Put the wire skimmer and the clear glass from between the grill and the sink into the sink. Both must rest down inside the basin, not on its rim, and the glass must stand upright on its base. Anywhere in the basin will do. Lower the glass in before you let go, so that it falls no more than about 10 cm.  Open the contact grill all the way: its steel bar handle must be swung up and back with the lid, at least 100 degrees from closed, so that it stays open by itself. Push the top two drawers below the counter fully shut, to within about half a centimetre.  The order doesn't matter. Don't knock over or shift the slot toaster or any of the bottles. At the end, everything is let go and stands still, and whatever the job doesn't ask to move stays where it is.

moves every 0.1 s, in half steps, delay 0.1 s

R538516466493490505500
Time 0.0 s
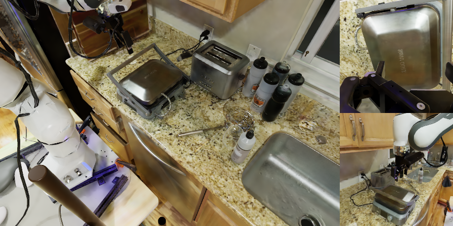C551 R453641449522597494438518576084e395536349

R577532432489478511500
R614548401482470515500
R634554387480466516500
R640558384480462516500
R636558390480460516500
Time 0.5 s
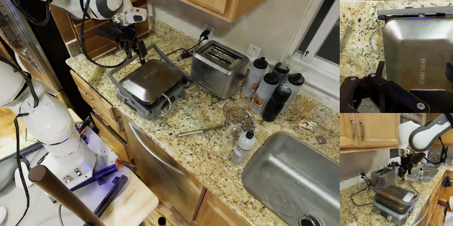C551 R467647435515598488427519566084e399536350

R633558394480460516500
R633558395480458516500
R635556395481458518500
R639554398481458518500
R643554398481460518500
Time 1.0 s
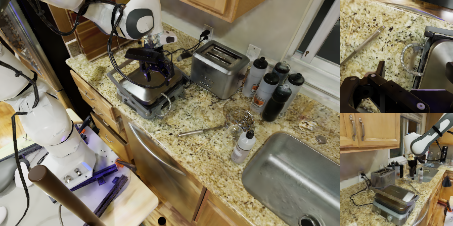C551 R490658412508597478412517544084e410535355

R646556399480460516500
R648556401479458517500
R648558401479458517500
R653558401479460517500
R655558402480460516500
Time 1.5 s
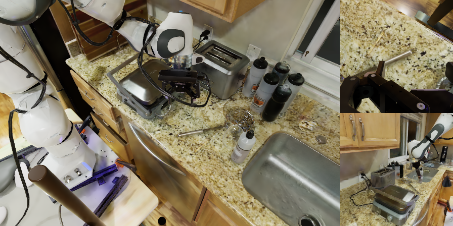C551 R514667391503594467402510519084e427538361

R659558411482462515500
R662556421482464515500
R669552448485470512500
R674548474488474509500
R676542508491480505500
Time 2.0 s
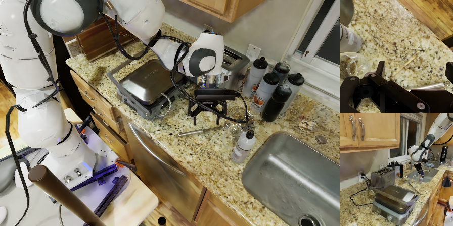C551 R539677375502591458400502498084e447547367

R676536529493484503500
R643526531494490502500
R607520528494496502500
R564512516
R536504510
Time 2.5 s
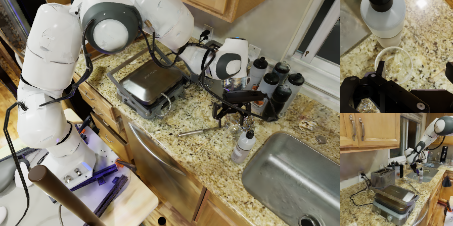C551 R564683379506589456401502490084e463561373

R517498506
R510494505
R505494502
R503494503
R503498503
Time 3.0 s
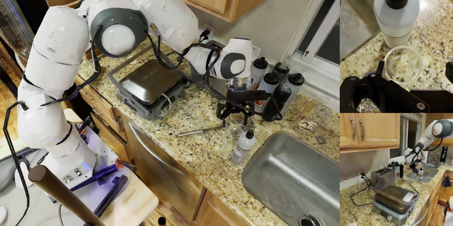C551 R567683379506589454401501490084e466564374

hold
hold
hold
hold
hold
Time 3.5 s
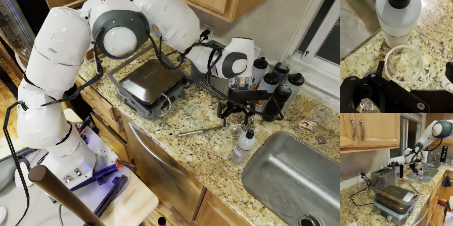C551 R567683380504589455400500490084e467565374

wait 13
R511520500
R522540502
R524560501
R523576500
R521572498
R522564500
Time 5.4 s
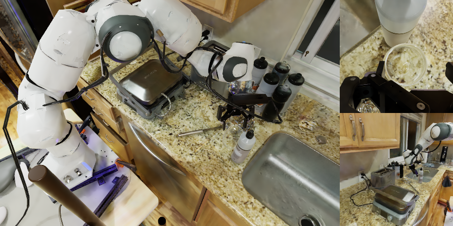C551 R568689379503589454401498490084e469568375

R522542502502500495493
R520524503504500494493
R519514504504500494460
R516510502502500495460
R514512503502500495460
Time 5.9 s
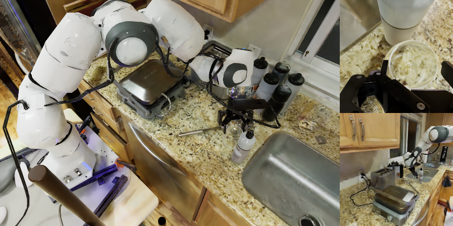C551 R569694379502589454401497490071e471571375

R512514504502500495460
R512512504502500495460
R512512504502500495460
R512512504
R511512502
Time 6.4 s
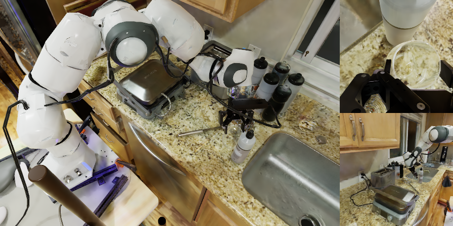C551 R569694379503589455401498490067e471571375

R509512501
R506512500
R506512498
R504512499
R504512499
R504512499
R504512499
R504512499
R504512499
R504512499
R502500499
R501486502
R492468507
R481448512
R478450509
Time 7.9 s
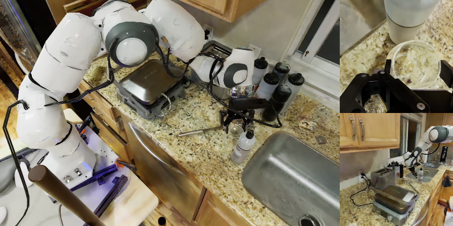C551 R570693380505590456401500490067e471571375

R476452505
R474458499
R473466495
R472470494
R472470494
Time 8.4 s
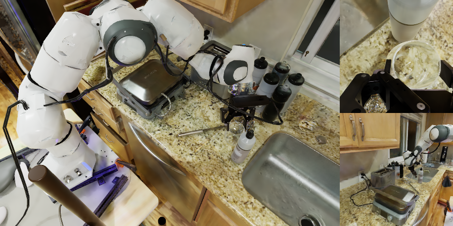C551 R571691382506590457401501489067e470570375

R474470495
R479476495
R486484497
R493494498
hold
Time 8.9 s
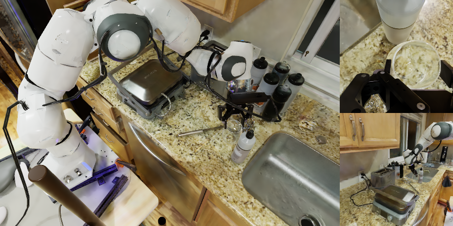C551 R567687381504590456401500490067e468567374

R503506497
R506506498
R508504499
R508504499
R510504498
R510504498
R508504499
R508504499
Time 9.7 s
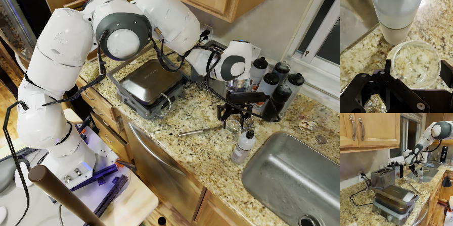C551 R566687381504589455401499490067e468566374

R509504501
R509502501
R506500500
R504500499
hold
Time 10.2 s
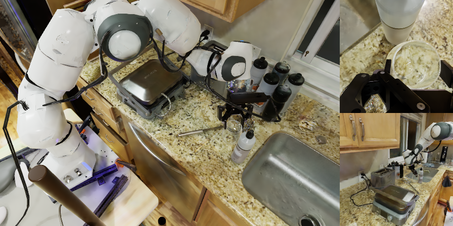C551 R567687381504589455401500490067e468567375

hold
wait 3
R458474497500524500490
R419450495500550500490
R389434474501582502490
R371424459503602501490
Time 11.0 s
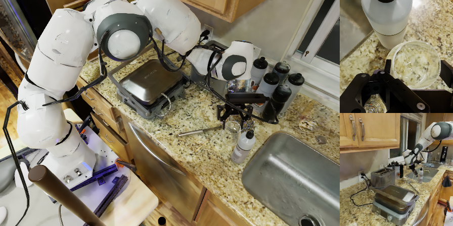C551 R564685379499589454400501504067e467566374

R377428436504618500490
R387440417504626500490
R409454408506630500490
R428464406506632500490
R456474412506634500490
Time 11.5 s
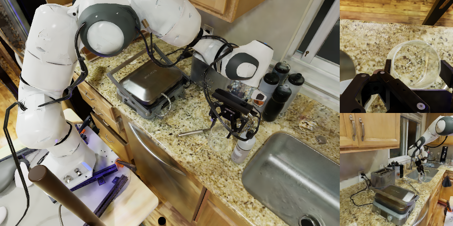C551 R547674365469589466429502571067e464560368

R478480421504634500490
R510484430504634500490
R538490436504632500490
R566500443504632500490
R586508446505632502490
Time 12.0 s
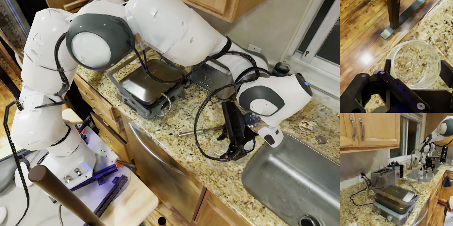C551 R546671346456590502507501600067e467561356

R606514451505632502490
R622518455505632502490
R641520465505632502490
R657522474505632502490
R679530485503630501490
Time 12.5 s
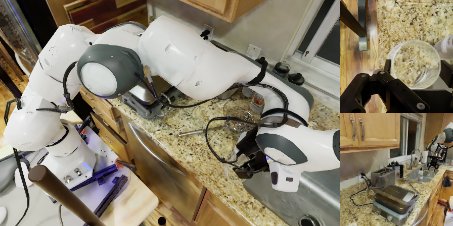C551 R564673335473590534579500561067e475571346

R691536491503628501490
R688560499502620499490
R679582504502612499490
R640614508504590499490
R606638513504568499490
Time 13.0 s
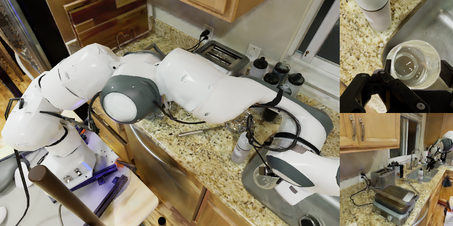C551 R594682332504590543599501490067e483586341

R571652518503546497490
R550658517503534497490
R537648518505524496490
R531638518504520494490
R528622517504516494490
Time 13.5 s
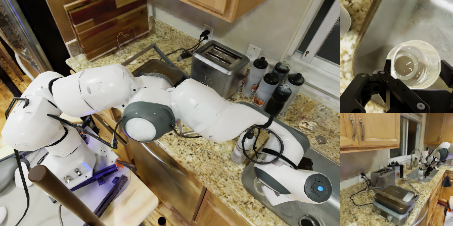C551 R602711335512591540594502467067e488604342

R525610516504514494490
R524602517506512493490
R523600515505510492490
R522588513505508492490
R519580510505508492490
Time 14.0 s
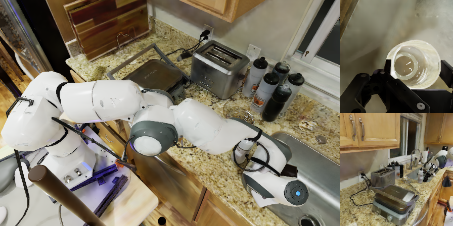C551 R601733339513591540593502464067e489620342

R518562508506508493490
R517550504506508493490
R518536502504508494490
R516530502503508492490
R518518502504508494490
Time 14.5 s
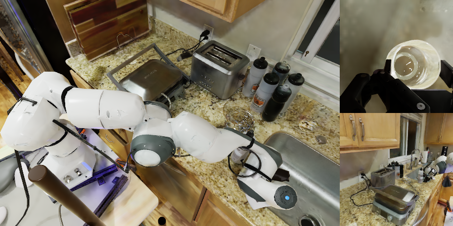C551 R600745340514590540593502464067e488632340

R517508500504508494490
R517500500504508494490
R516498498502508495490
R515496499502506495490
R513498499503506497490
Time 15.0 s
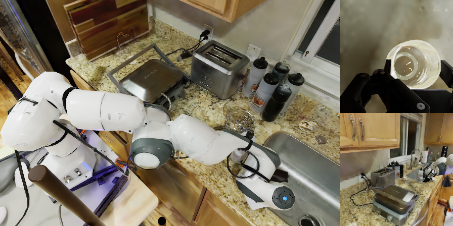C551 R601747340515590540593501463067e487635340

R511500500503506497490
R508500499503504497490
R504502500
hold
hold
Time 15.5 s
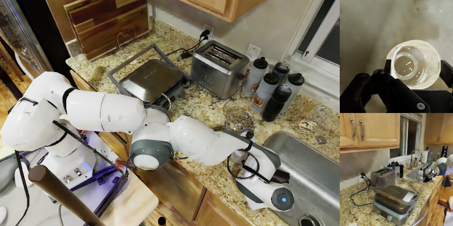C551 R602747340517590541592500460067e487636340

hold
hold
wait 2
R498500501500498500517
R498500501500498500517
R498500501500498500517
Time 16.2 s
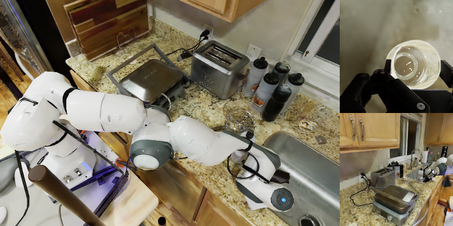C551 R603746340518589541592500460070e487636340

R498500501500500500513
R496502500
R496504500
R496504500
R496504500
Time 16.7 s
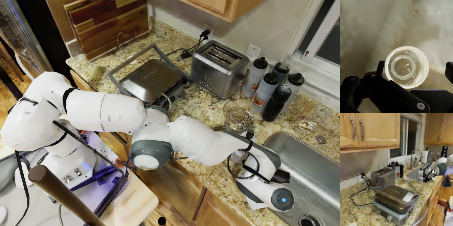C551 R603746340518589541592500460084e487636340

R496504500
R496502500
hold
hold
hold
hold
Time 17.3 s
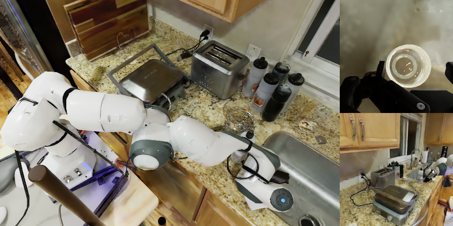C551 R602747340518589541592500460084e487636340

R501496502
R501496502
hold
hold
hold
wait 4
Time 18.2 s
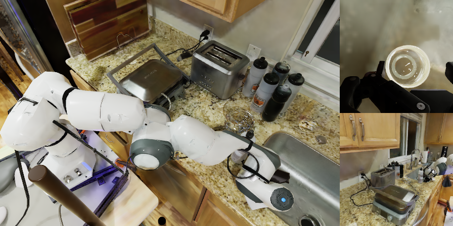C551 R602746340518589541592500460084e487635340

hold
R507468495
R512436491
R516394485500498500492
R512366480501498502492
R500344477500498504481
R486334475498498507488
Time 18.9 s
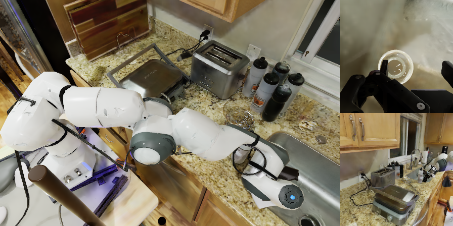C551 R607733338521589541591497459075e489625340

R467328474494500511477
R450326474490502514486
R406344483492510518483
R368362491493518522491
R327396502497526525500
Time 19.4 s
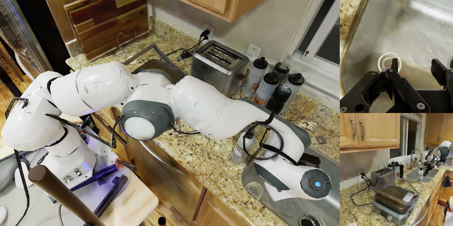C551 R607701335522589539590496457048e486597343

R300422510497532525500
R282452528501538525500
R264482543506542526500
R259504564510548526500
R269510578514550525500
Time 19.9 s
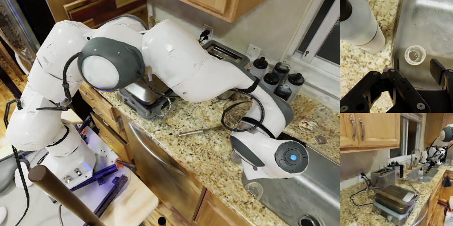C551 R581684340521591537582504442046e472566350

R294502589515552518500
R328484598517554511500
R352478601517554504500
R370478601516554502500
R381482597515552499500
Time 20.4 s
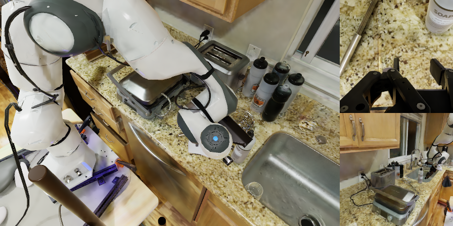C551 R545689359523589540560519422046e453549356

R391488595516552496500
R403496593512548491500
R420502586506542489500
R454498560503530490500
R483510551498524488500
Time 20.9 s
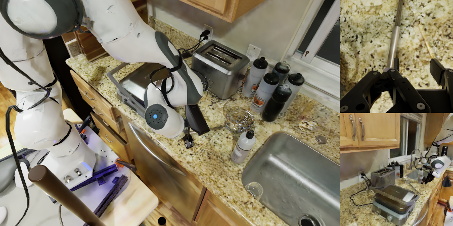C551 R520692378536586537534525409047e440542360

R513506534496518489500
R516524543491520486500
R522530541491514488500
R528536541493510492500
R540528527493506494500
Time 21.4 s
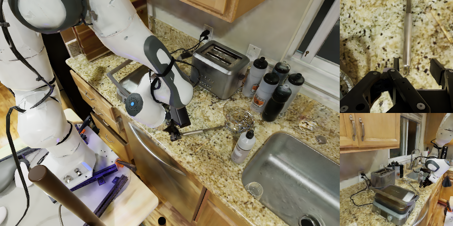C551 R511695386543585531525521406047e440543364

R553516514496504495500
R560504505498504494500
R562496500500504494500
R560494501500504494500
R558494501500504494500
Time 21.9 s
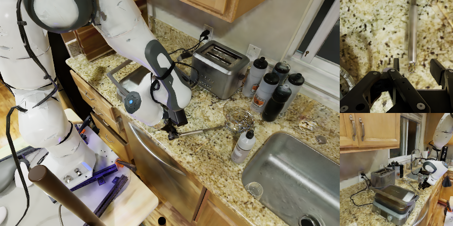C551 R510699388543585529524520405047e442545367

R551494504500502494500
R538498505
R522500507
R508500505
hold
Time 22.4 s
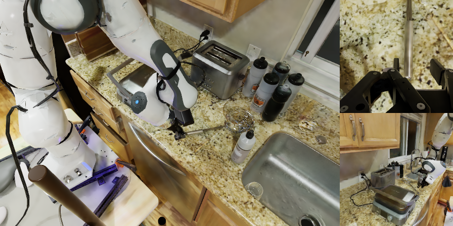C551 R517698388546584528524519405047e445546368

R496496501
R497496499
R497496499
R497496499
R497496499
R497496499
R497496499
R497496499
R497496499
R497496499
R497496499
R497496499
R498496501
hold
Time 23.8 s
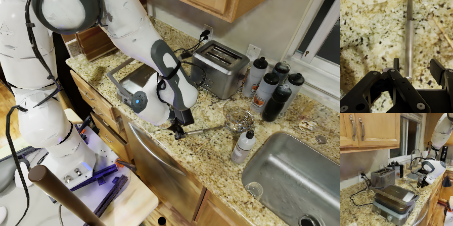C551 R517699388546584528524519405047e445546368

hold
hold
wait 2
R511520506500502500500
R521540511
R531558518
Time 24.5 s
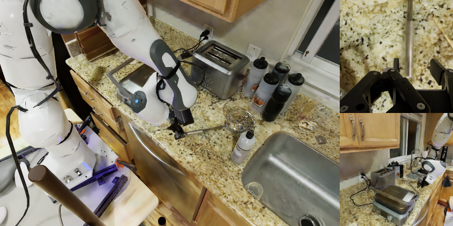C551 R517698388546584528523519405047e445546368

R541576523501502502500
R544584526501502502494
R546586525499502503494e566568567
R540576521498502501495e552562564
R533564519
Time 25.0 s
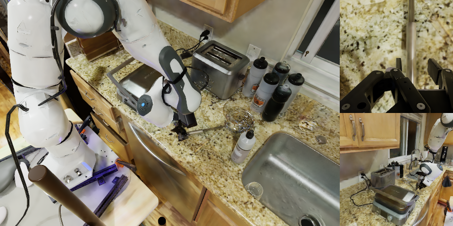C551 R521706391546584527523519404040e452551373

R524548517
R520534512
R516524509
R515518507504504500500
R512516508504504500500
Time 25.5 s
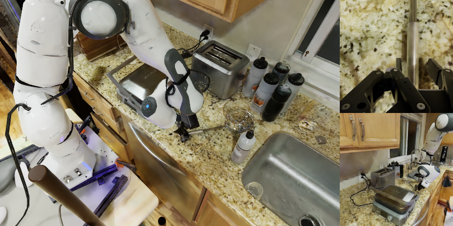C551 R523711392546585526523517404040e455556378

R510518509
R507518506
R504516505
R503510503
R503504501500500500460
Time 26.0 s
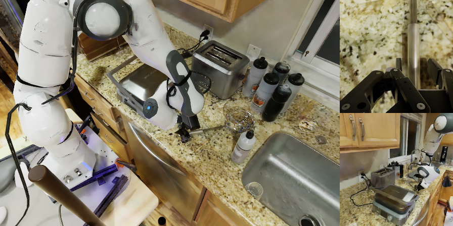C551 R525713393547584527522519404040e456557379

R500498500500498500460
R500494500500498500462
R497494499500498500471
R497494499500498500479
R497494499500498500482
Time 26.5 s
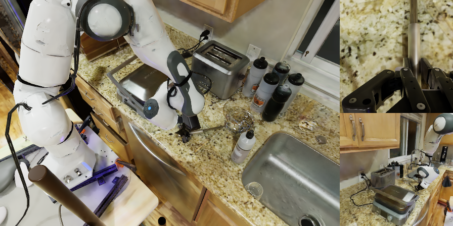C551 R525714393546584527521519404018e457558379

R497494499500498500482
R497494499500500500482
R497494499
R498494501
R498494501
R498494501
R497494499
R497496499
R497496499
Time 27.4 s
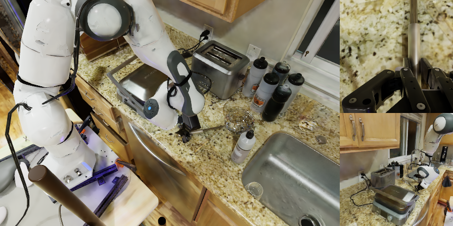C551 R525714393546584527522519404018e457558379

hold
hold
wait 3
R500482500
R500460500
R504418499501496497490
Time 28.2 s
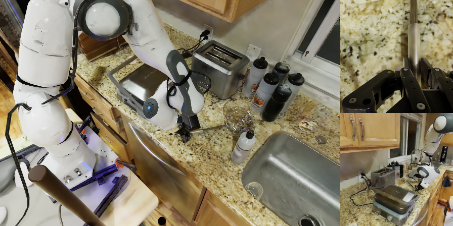C551 R525713393546584527521519404018e455556378

R504380499503494497490
R509344496503490492490
R512322493505488490490
R517316487506488487490
R519320482506488487490
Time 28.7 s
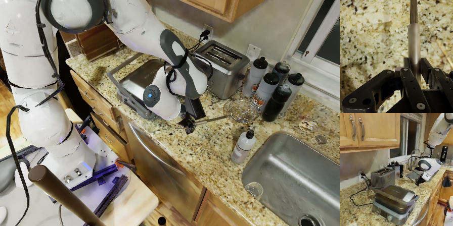C551 R528692392547583529527518405018e444547370

R515352484505490490490
R510384488503492492490
R498434494503496497490
R493472498
R492498501
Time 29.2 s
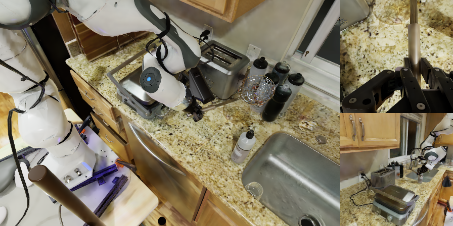C551 R532667389551579534533518407018e427538359

R494508502
R499508503
R501506504
R503504503
R503504503
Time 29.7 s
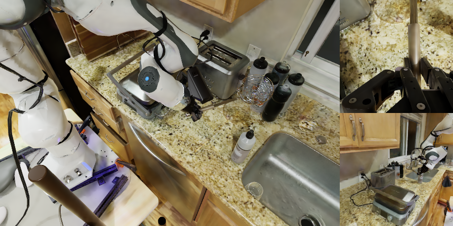C551 R531666389550579534533519407018e426537358

R503504501
R503504501
R503504501
R503504501
R503502503
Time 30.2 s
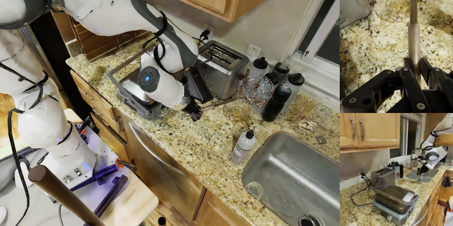C551 R530667389550580534533519407018e426537358

R505500502
R505500502
R505498502
R503498503
hold
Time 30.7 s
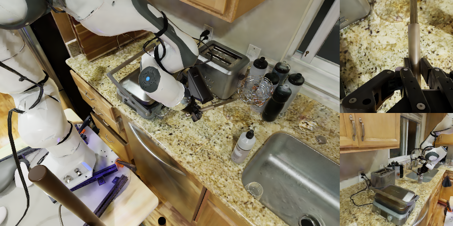C551 R531667389550580534533519407018e426537358

hold
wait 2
R528466479499494498490
R554430456499490496490
R576398437498486494490
R583376426499486492490
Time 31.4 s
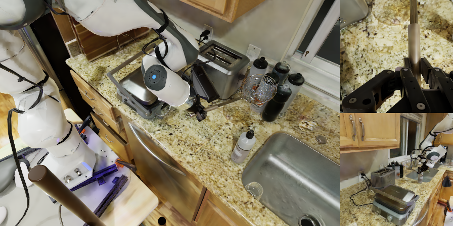C551 R536663387549581533537516408018e426537357

R584376418501484491490
R584384418500484494490
R593404413496480495490
R604422409492480497490
R619448401489478498490
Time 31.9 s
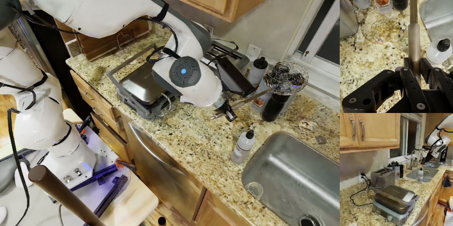C551 R554642370550579536547510412018e423536352

R632472398487478499490
R642502394481474501490
R649524392477470500490
R649548392470468501490
R649564392465466498490
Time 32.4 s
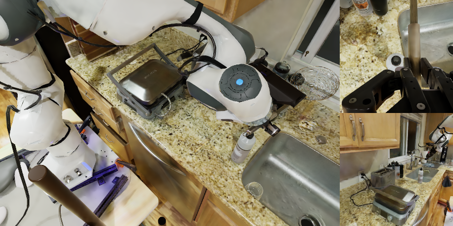C551 R575636350547582534557501418018e438541351

R641584397461462498490
R634600402457460499490
R623616408452458499490
R616626413451458500490
R604632426451460500490
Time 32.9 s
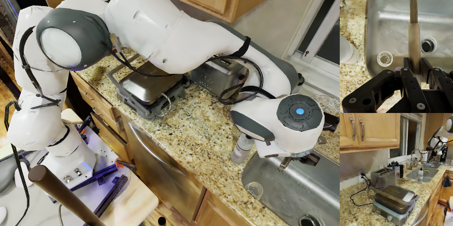C551 R596653330541589520572482433018e463556351

R599634434450462498490
R590636449452466497490e589630498
R581638460454468496490e579630500
R572638470458472497490
R566636477462472495490
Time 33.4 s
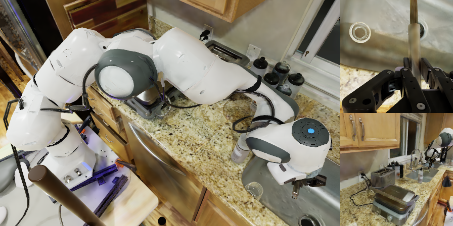C551 R609679319537593502584468456018e479577351

R556608485473478495490
R550582490483484496490
R540542493490490495490
R532510494493492494490
R526492494493492494490
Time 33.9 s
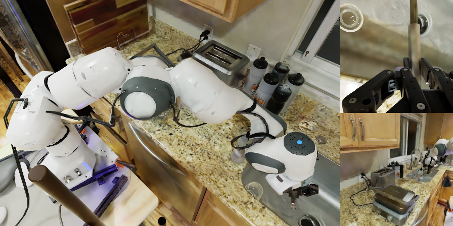C551 R614699317536593494587464466018e487594351

R520486497496494495490
R515488499496494495490
R513494499495494498490
R508498499495494498490
R506500500
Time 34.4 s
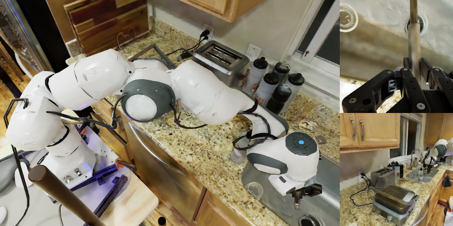C551 R616697317538592493587462468018e487595350

hold
hold
hold
hold
hold
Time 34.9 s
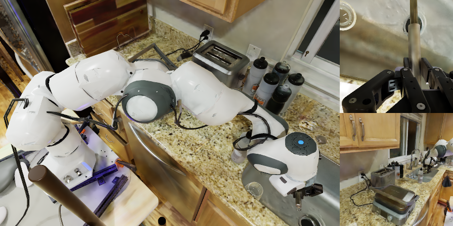C551 R617698316539592492587461470018e487596350

hold
hold
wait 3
Re497488471
Re492482441
Re489478414
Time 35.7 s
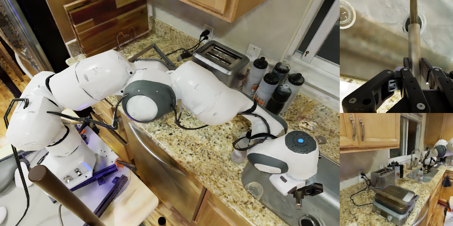C551 R617698317539592491587460472018e487596349

R497492499508502499490
R497482497508502499490
R497482503
R496490517
R493502520
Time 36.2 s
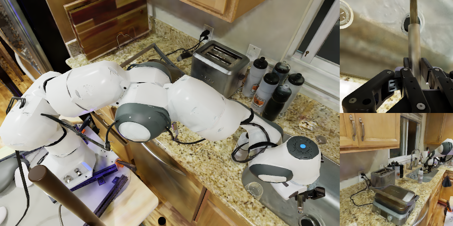C551 R618697315540592493586460469018e486594339

R492508512
R490508497
R494504490
R498500490
R500498489
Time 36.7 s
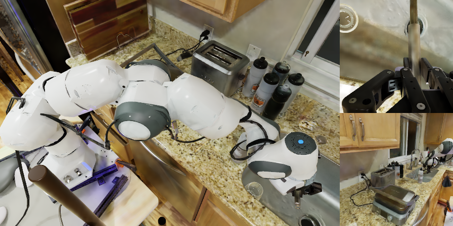C551 R617698318538592494587462470018e486593339

R502498493
R502498495
hold
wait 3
R495514470482504498490
R485526437464510496490
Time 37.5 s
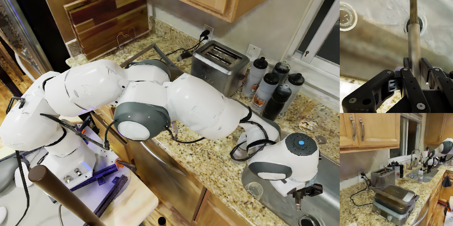C551 R617697316538592493587461470018e486593340

R480538414451514495490
R478546410446514493490
R489540442461510493490
R500528472476504494490
R509516495489500494490
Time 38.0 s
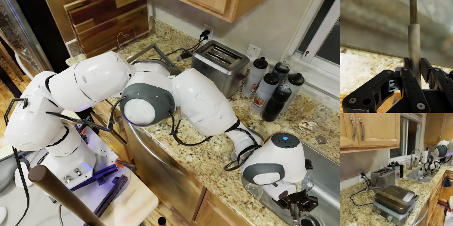C551 R612702301537586466584453474018e487596348

R511506500496498495490
R511502500496498495490
R510504503
R508506503
R507508506
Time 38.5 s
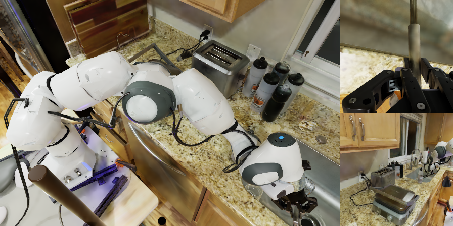C551 R612703300538585463584451475018e488597350

R504508505
R504504500
R504500499
R503498497
R504496499
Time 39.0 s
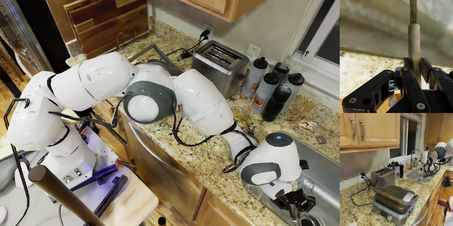C551 R612704301539584463583450476018e488598351

R504498499
hold
hold
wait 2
Re498490467
Re494484438
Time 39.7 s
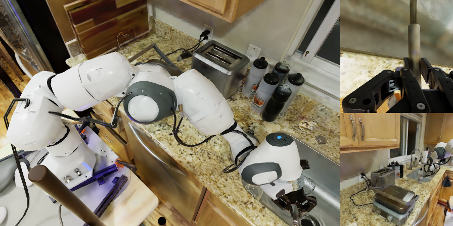C551 R613704301540584462583450476018e488598349

Re490480412
R496492495505500502490
R497484497
R497484508
R495494521
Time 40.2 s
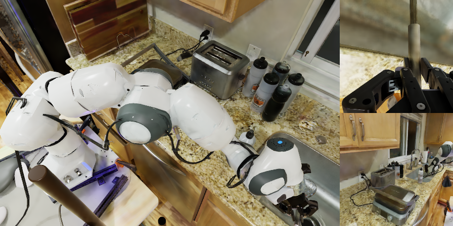C551 R614704298540584463583450475018e487598339

R494504524
R492508512
R491508499
R493504492
R495502491
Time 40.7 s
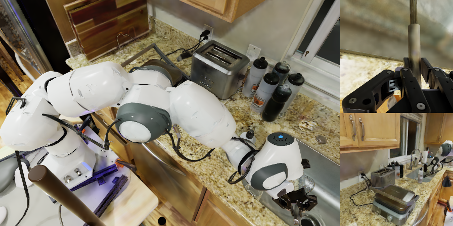C551 R613704302539584464584451476018e487596339

R496498491
R499498492
R500496496
hold
hold
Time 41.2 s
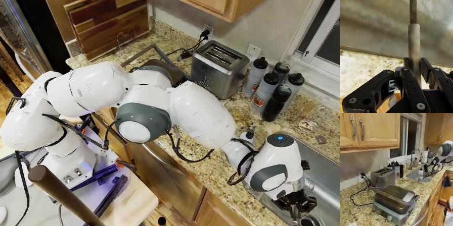C551 R613704301539584463584451476018e487596339

hold
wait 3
R508518514490502502490
R512534525481504505490
R515562539474500495490
R519584549475494484490
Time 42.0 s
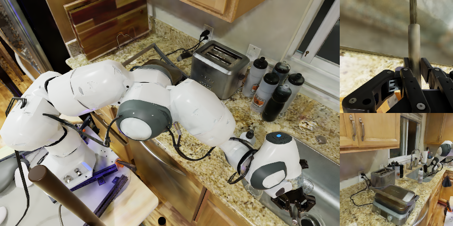C551 R612705302538583459584451478018e487598341

R529604547487486483490
R538616543501478487490
R544620537510472494490
R553618533516470496490
R551616528516470498490
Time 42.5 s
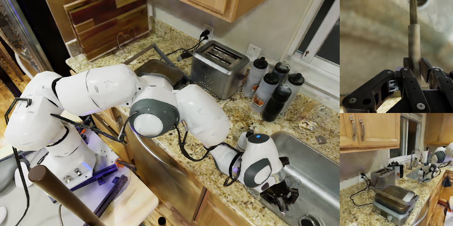C551 R613723312544580460583447486018e489610347

R547614523516474496490
R538594509510482494490
R529580504509486495490
R522556502505490496490
R513550506503494497490
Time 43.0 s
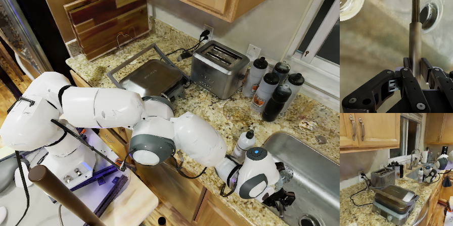C551 R617737315549582471584447492018e489626339

R510534505501496497514
R510522503501496497512
R509518501502496499512
R509516501502496499506
R509512501
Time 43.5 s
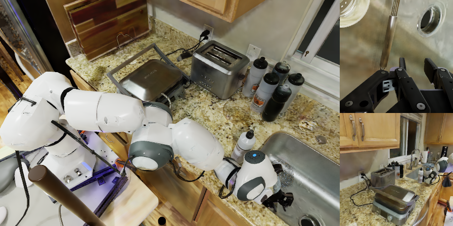C551 R618741316550582472584447492030e488632338

R508506499
R509496496
R509490496
R506490500
R503494501
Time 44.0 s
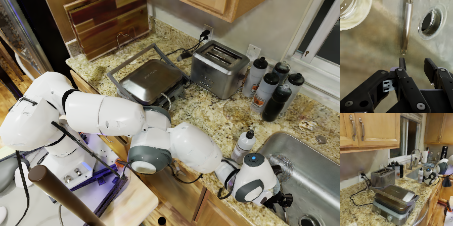C551 R619742315551582474584446493030e487636338

hold
R496502501
R496502500
R496502500
R496502500
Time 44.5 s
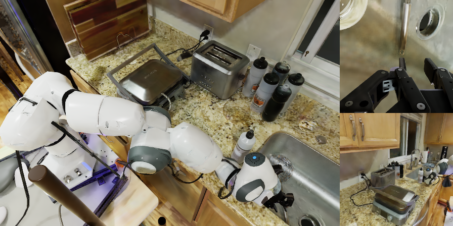C551 R619742316551582474584446493030e487636338

hold
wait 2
R496456501
R496412500
R485364495498498501500
R470328490498496501500
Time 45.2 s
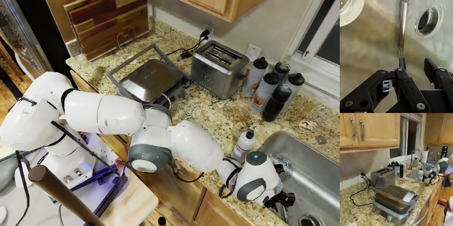C551 R620738315551582474584446493030e487631338

R441310486497490508500
R415306485497486514500
R382312500495476532500
R357322518493466550500
R336334541489458566500
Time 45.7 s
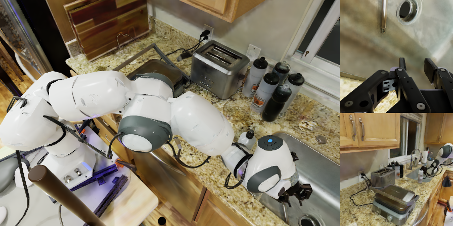C551 R616706312547584475587451500030e486598336

R325340558486452576500
R318358572486448576500
R313376576488446575500
R312400578490444570500
R314414573491444566500
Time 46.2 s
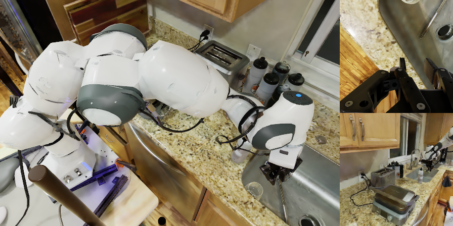C551 R590679325512597477595496532030e473569335

R317430576492444557500
R322438579491446550500
R328450587492446541500
R332456592494444534500
R337464601494442528500
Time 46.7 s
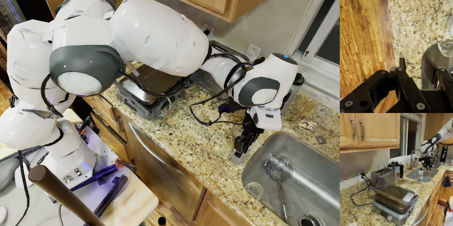C551 R559668345486595473572528564030e461555342

R341470604493442522500
R347476610493442515500
R354482611495442510500
R361486613496440506500
R370490614498440501500
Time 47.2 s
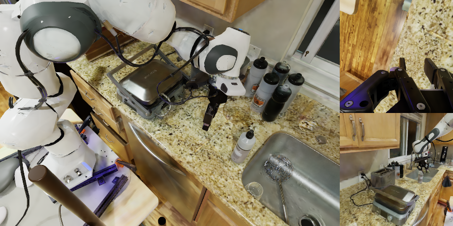C551 R531665371482592466536538585030e447545352

R378492617500440496500
R383492620500442496500
R387486620500444494500
R393482622499446492500
R398476627496448491507
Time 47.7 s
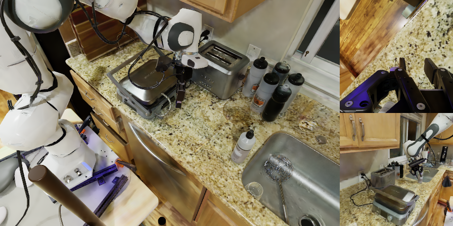C551 R506665398491592461498539592030e433540361

R403472631496450489507
R406466634494452490510
R406462634492454490500
R410454635487456488508
R419448640486458486500
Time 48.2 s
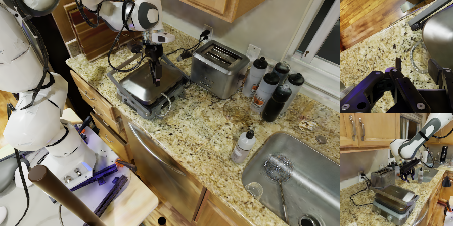C551 R483662425506590457467543584041e424539368

R424446649485462484507
R425450657486464486500
R427460661486466486509
R427470663487468488506
R433494650490472485505
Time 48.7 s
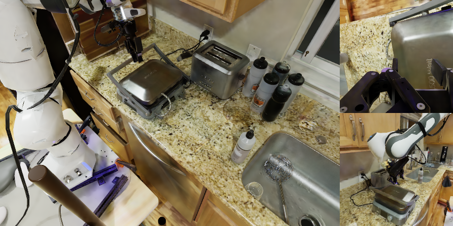C551 R462652450527583452447554565052e428542376

R441514636491474482500
R448546616494476474500
R452568604494476468500
R467566581498486473500
R480556565501496480500
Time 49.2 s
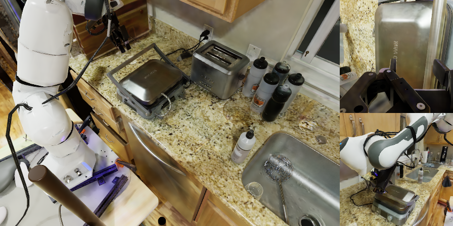C551 R447655470547576455440565547055e435553393

R501532547506504487500
R520512535507506491500
R527500526507506491500
R528494522507506491500
R524494519507506491500
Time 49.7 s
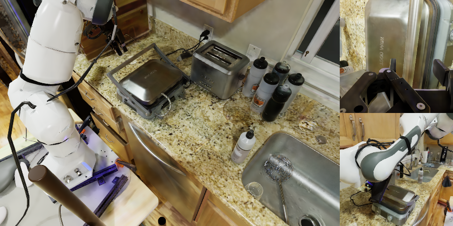C551 R442661474550574455440567544055e436560402

R522496519507504491500
R518500514505504492500
R511502511504502494500
R502504506
R499502503
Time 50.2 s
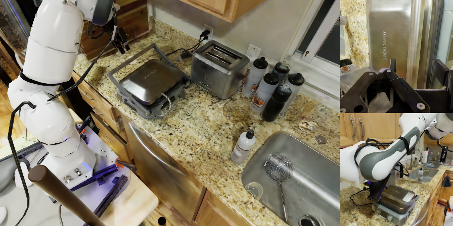C551 R446660476552573456444568547055e436560402

hold
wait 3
R513518489
R526538477
R537558469
R541572463
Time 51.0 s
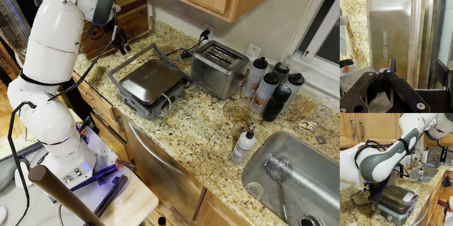C551 R447662476552572455445569547055e436561402

R536568465503500503487
R527556470503498503487
R514536482505498502474
R505520490505498502483
R498512494505498502484
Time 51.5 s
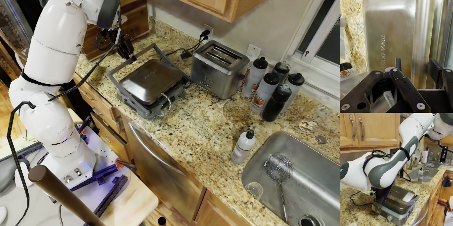C551 R453671470552571453446570546038e440562402

R497508497505498502492
R500506496
R500506496
R500506496
R500502496
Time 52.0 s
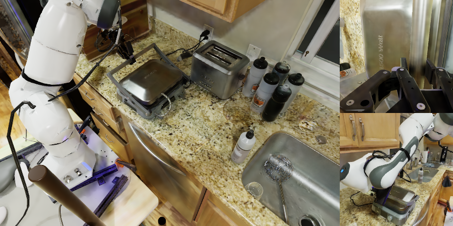C551 R453673471552572454445569547026e440562402

R500498496
R499494498
R498492501
R501482497503498503500
R506474493505500507500
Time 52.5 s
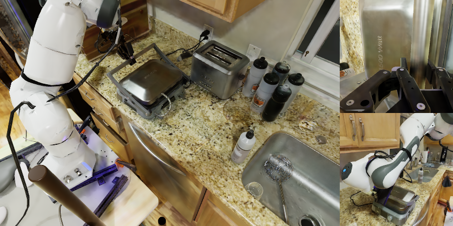C551 R453673470552573456445568548026e440561400

R518454485509500512500
R527434475510500515500
R546404457512500519500
R564376443512500521500
R581360426515500522500
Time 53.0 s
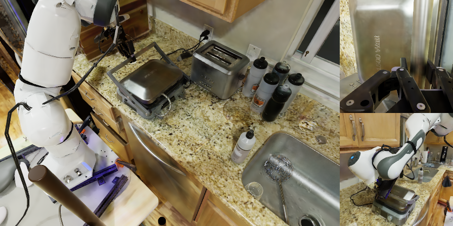C551 R454668470543583463438556554027e440554391

R596354414517498521500
R610362402518498519500
R620370394518496514500
R631380384518498508500
R644386372516498502500
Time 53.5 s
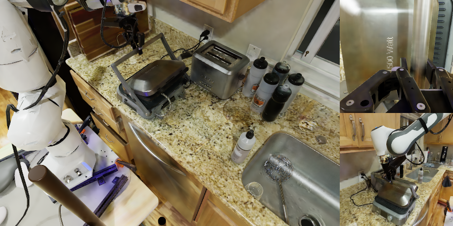C551 R464650461518596478427528562027e421539371

R653400362517498504500
R647422364520498514500
R631452377524496523500
R615476392527496530500
R605496406527494532500
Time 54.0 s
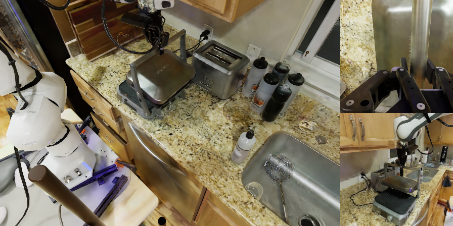C551 R490635438512599490427515566027e401537364

R601506417528494534500
R600520425529492536500
R599532434531492537500
R594540449531492537500
R588544460529492538500
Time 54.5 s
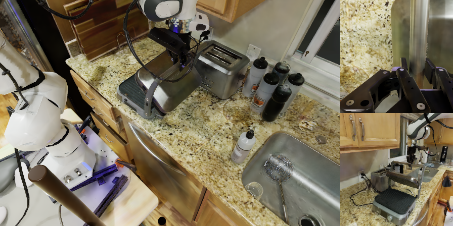C551 R510638417497600505426494567027e411536361

R572544477527492537500
R558540491526490535500
R543532505522490530500
R531522514521490526500
R522512524517492521500
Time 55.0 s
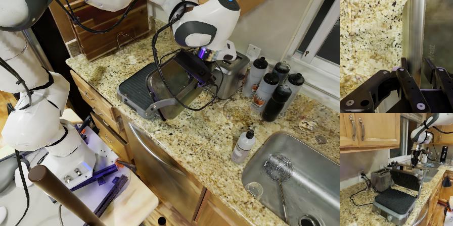C551 R524647405483597516428477565027e429538358

R513504529516492520500
R508496531513492517500
R504494528511492513500
R503494525511494511500
R500494523509494512500
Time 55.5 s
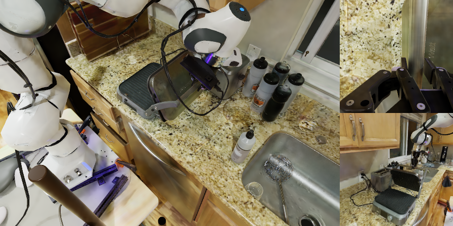C551 R526649405479596520429471564027e435540357

R500494522508494510500
R500494522508494510500
R503494520508494510500
R503496518507496506500
R502496516504498505500
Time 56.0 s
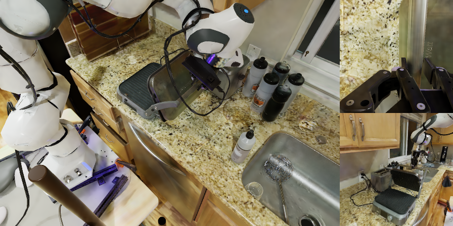C551 R526649406475594522429467562027e437540357

R499496513
R495498508
R494498507
R494498507
R494498507
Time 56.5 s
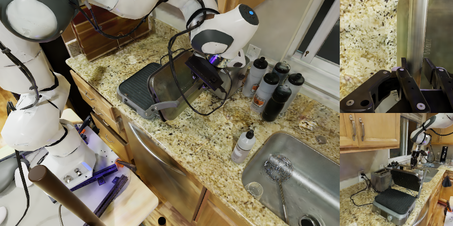C551 R527649407473593523429465561027e439541357

R494498507499500498524
R494498507499500498524
R495498504499500498522
R498498494497500499513
R501500487497502499505
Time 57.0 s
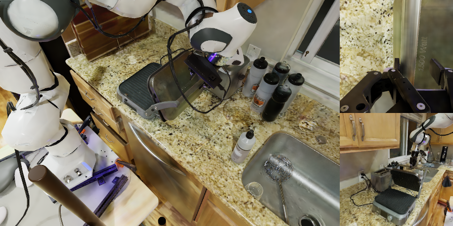C551 R526649410472593523428464560048e439541357

R504500481
R504500481
R502500484
R499500487
R497500493
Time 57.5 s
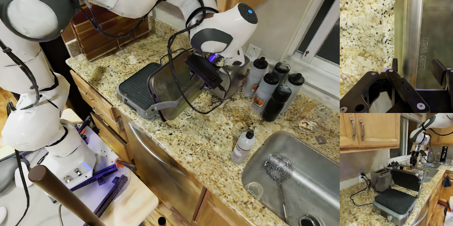C551 R526648409473593524429464560050e439541357

R496502495
R496502495
R506462487
R517422478
R490402506493502492500
R463396538488504485500
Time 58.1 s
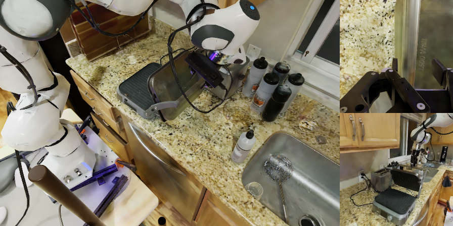C551 R527644407473594523429465561050e436540357

R415422580481506479500
R376448607475506475500
R353478620472506472494
R351498619473506468494
R359520614473506463492
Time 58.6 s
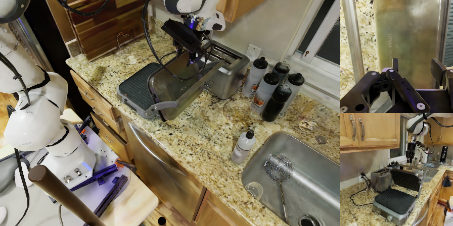C551 R509630423483598512428480566046e418536360

R366536609473506463500
R375558605475506462493
R382574607475504462500
R391592606478502464493
R394602609479502467500
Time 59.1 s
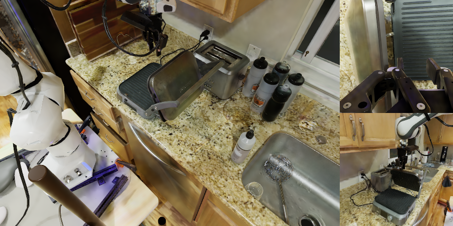C551 R482638443505599491428510569036e404536364

R392610616482500470493
R388614622486498475500
R378614628493498481493
R368612630495498487500
R355606620498500490492
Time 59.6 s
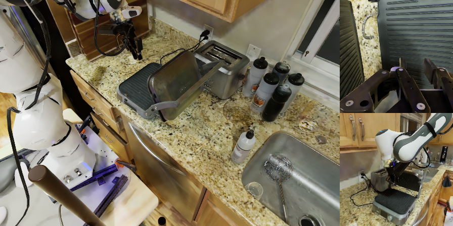C551 R461656458531592476433538564027e415539372

R346604612499500492495
R337598599503498492492
R330592587505496492500
R325586573509494490492
R323580563513494489495
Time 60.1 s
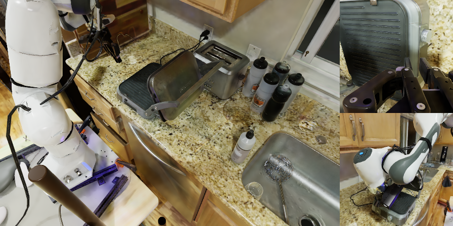C551 R432673473541589479435544562015e430549389

R320580556515494490493
R320580550515492490500
R320584545515492490495
R321588541516492492500
R319594537516494492495
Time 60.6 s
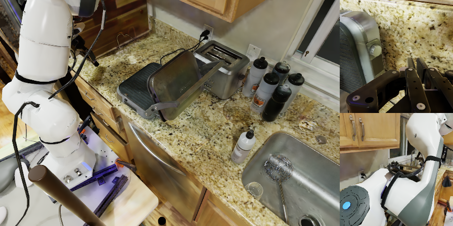C551 R399685480549587493435542563006e423559405

R320598534516494492500
R326610532517494494495
R330622531518496495500
R355648534517498504500
R379668536516500509500
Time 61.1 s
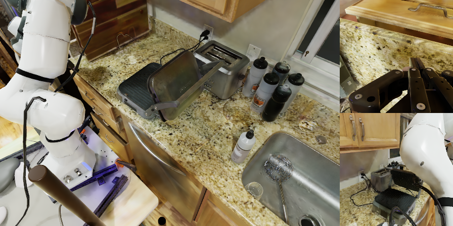C551 R368700485554584508433537564000e408573418

R412692538515502518500
R434710540514504527500
R454708537513504529500
R466698530511504530500
R473684523511502530500
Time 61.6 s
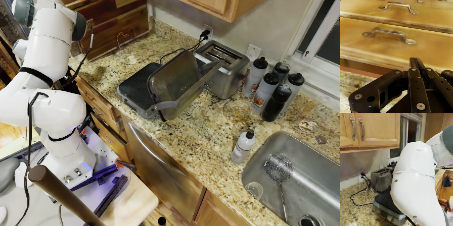C551 R356729490546587518430523568000e400593427

R475674518511500528500
R476640511506500521500
R476610505503500514500
R473572502502500510500
R469546503502498506500
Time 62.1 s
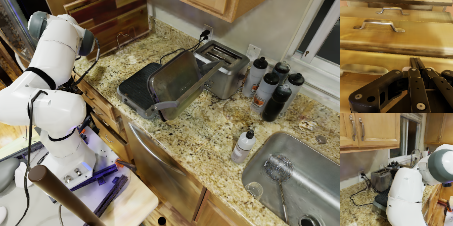C551 R357753493536591521429511570000e402609431

R470532501
R474526499
R479528495
R483528494
R485528493
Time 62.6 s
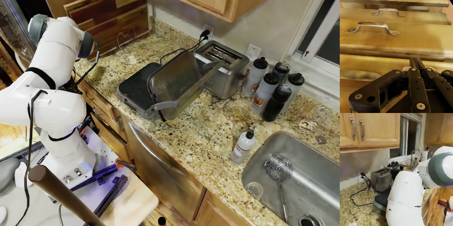C551 R355755494535591523429510570000e400612431

R489520494
R493510498
hold
R501496502
R503496501
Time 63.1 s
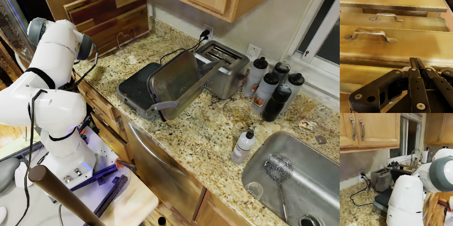C551 R353758493534591523428509569000e399614431

R502496499
R501498497
R501498497
R501498497
R501498497
R501498497
R501498497
R501498497
R501498497
R501498497
R501498497
R501498497
R501498497
R514498510505500496500
R526500524509498490500
R540500536516498485500
R543498546519498482500
R541496551522500479500
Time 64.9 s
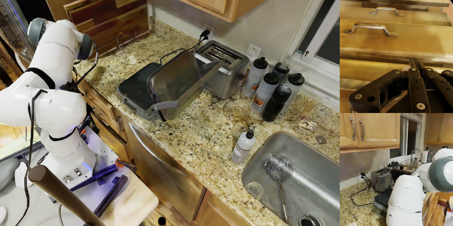C551 R357758495536590526428509569000e399614431

R536494550522500479500
R537492552522500479500
R541492557522500479500
R541492557518500480500
R541492557517500483500
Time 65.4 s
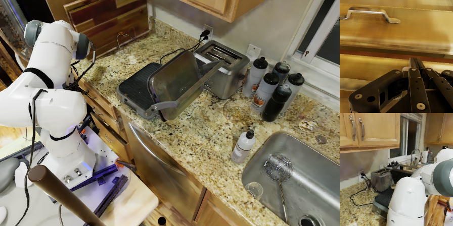C551 R361759500541585533428508569000e396615430

R538492554514502486500
R536494550510502488500
R530496544509502490500
R526500539507502491500
R493504505497502499500
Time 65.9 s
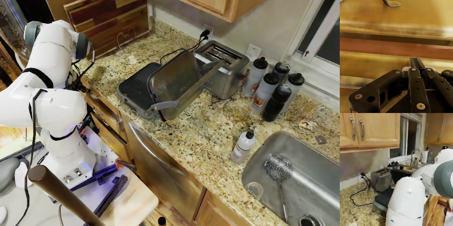C551 R365758504544582536428508569000e395615430

R467506476488504509500
R441508447479504517500
R421512421471504524500
R440540420472502521500
R467568431479502517500
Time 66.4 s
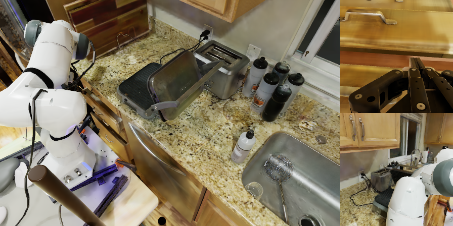C551 R357759498539587530429508570000e396615430

R499596447485502510500
R515616456488502509500
R529600487498502501500
R535576519508500493500
R536546544517498487500
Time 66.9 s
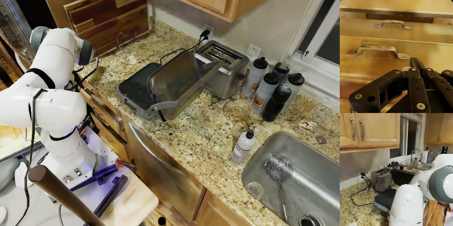C551 R359772488535591523429510569000e397622430

R532526556522498485500
R528514558521498483500
R525510555521498483500
R529508553521498481500e457528489
R537506557521500481500e459530488
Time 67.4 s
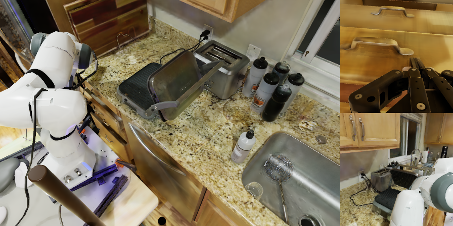C551 R364776493540587530428509569000e395626430

R539506556519500482500
R535504553516500485500
R532504550513502489500
R530506546510502492500
R526506539508502493500
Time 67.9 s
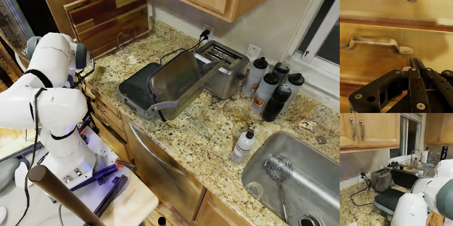C551 R369776499545582536428509569000e391628429

R522506535506500493500
R495502510498502501500
R475498490490502508500
R453492471484502515500
R434488450476504522500e510472505
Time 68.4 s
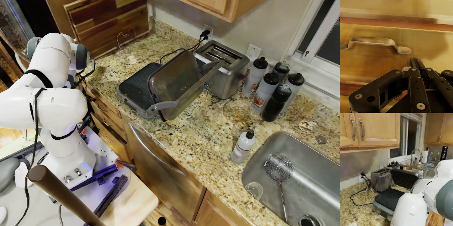C551 R368776500544583535428508569000e392628429

R431470443474504523518e512454508
R434452446476502520518
R447428462480500514540
R459414477484500508540
R472404489489500504540
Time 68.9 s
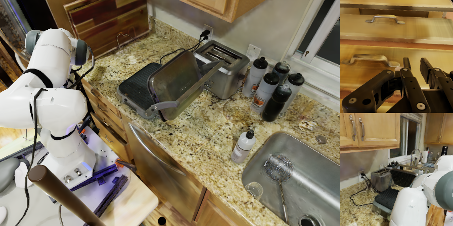C551 R356770493534591526429507570023e393621430

R478400493490500502540
R492426490491500499540
R501454485492500497540
R507480480492500495533
R509494479492500495525
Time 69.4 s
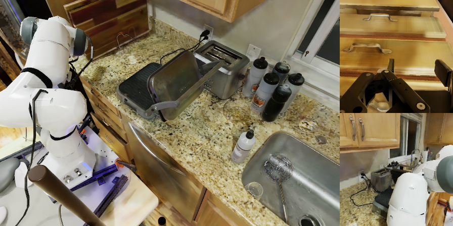C551 R351757495530592524428505570063e395611430

R508498482492500495517
R508496486493500494509
R503496492494500496500
R500496496
hold
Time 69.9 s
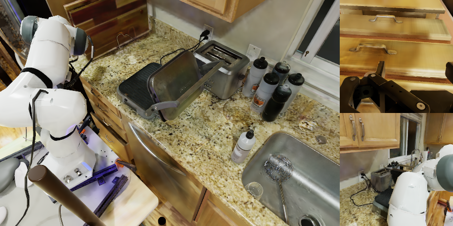C551 R352756493532592521428509569084e395610430

hold
hold
hold
hold
hold
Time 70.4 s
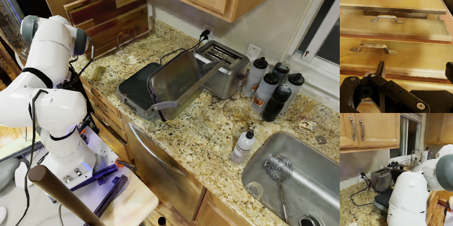C551 R352756492532592521428510569084e395610430

hold
hold
hold
hold
hold
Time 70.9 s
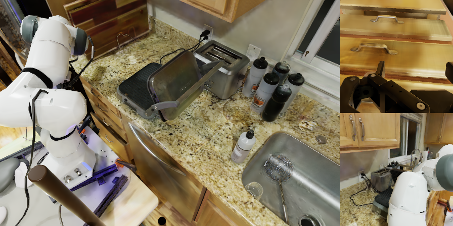C551 R352756492532592521428510569084e395610430

hold
hold
hold
hold
hold
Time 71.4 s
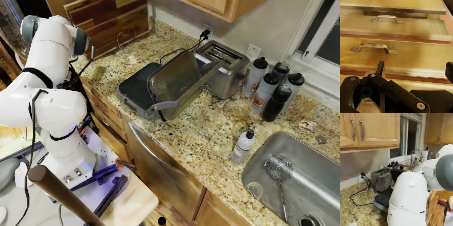C551 R352756492532592521428510569084e395610430

done
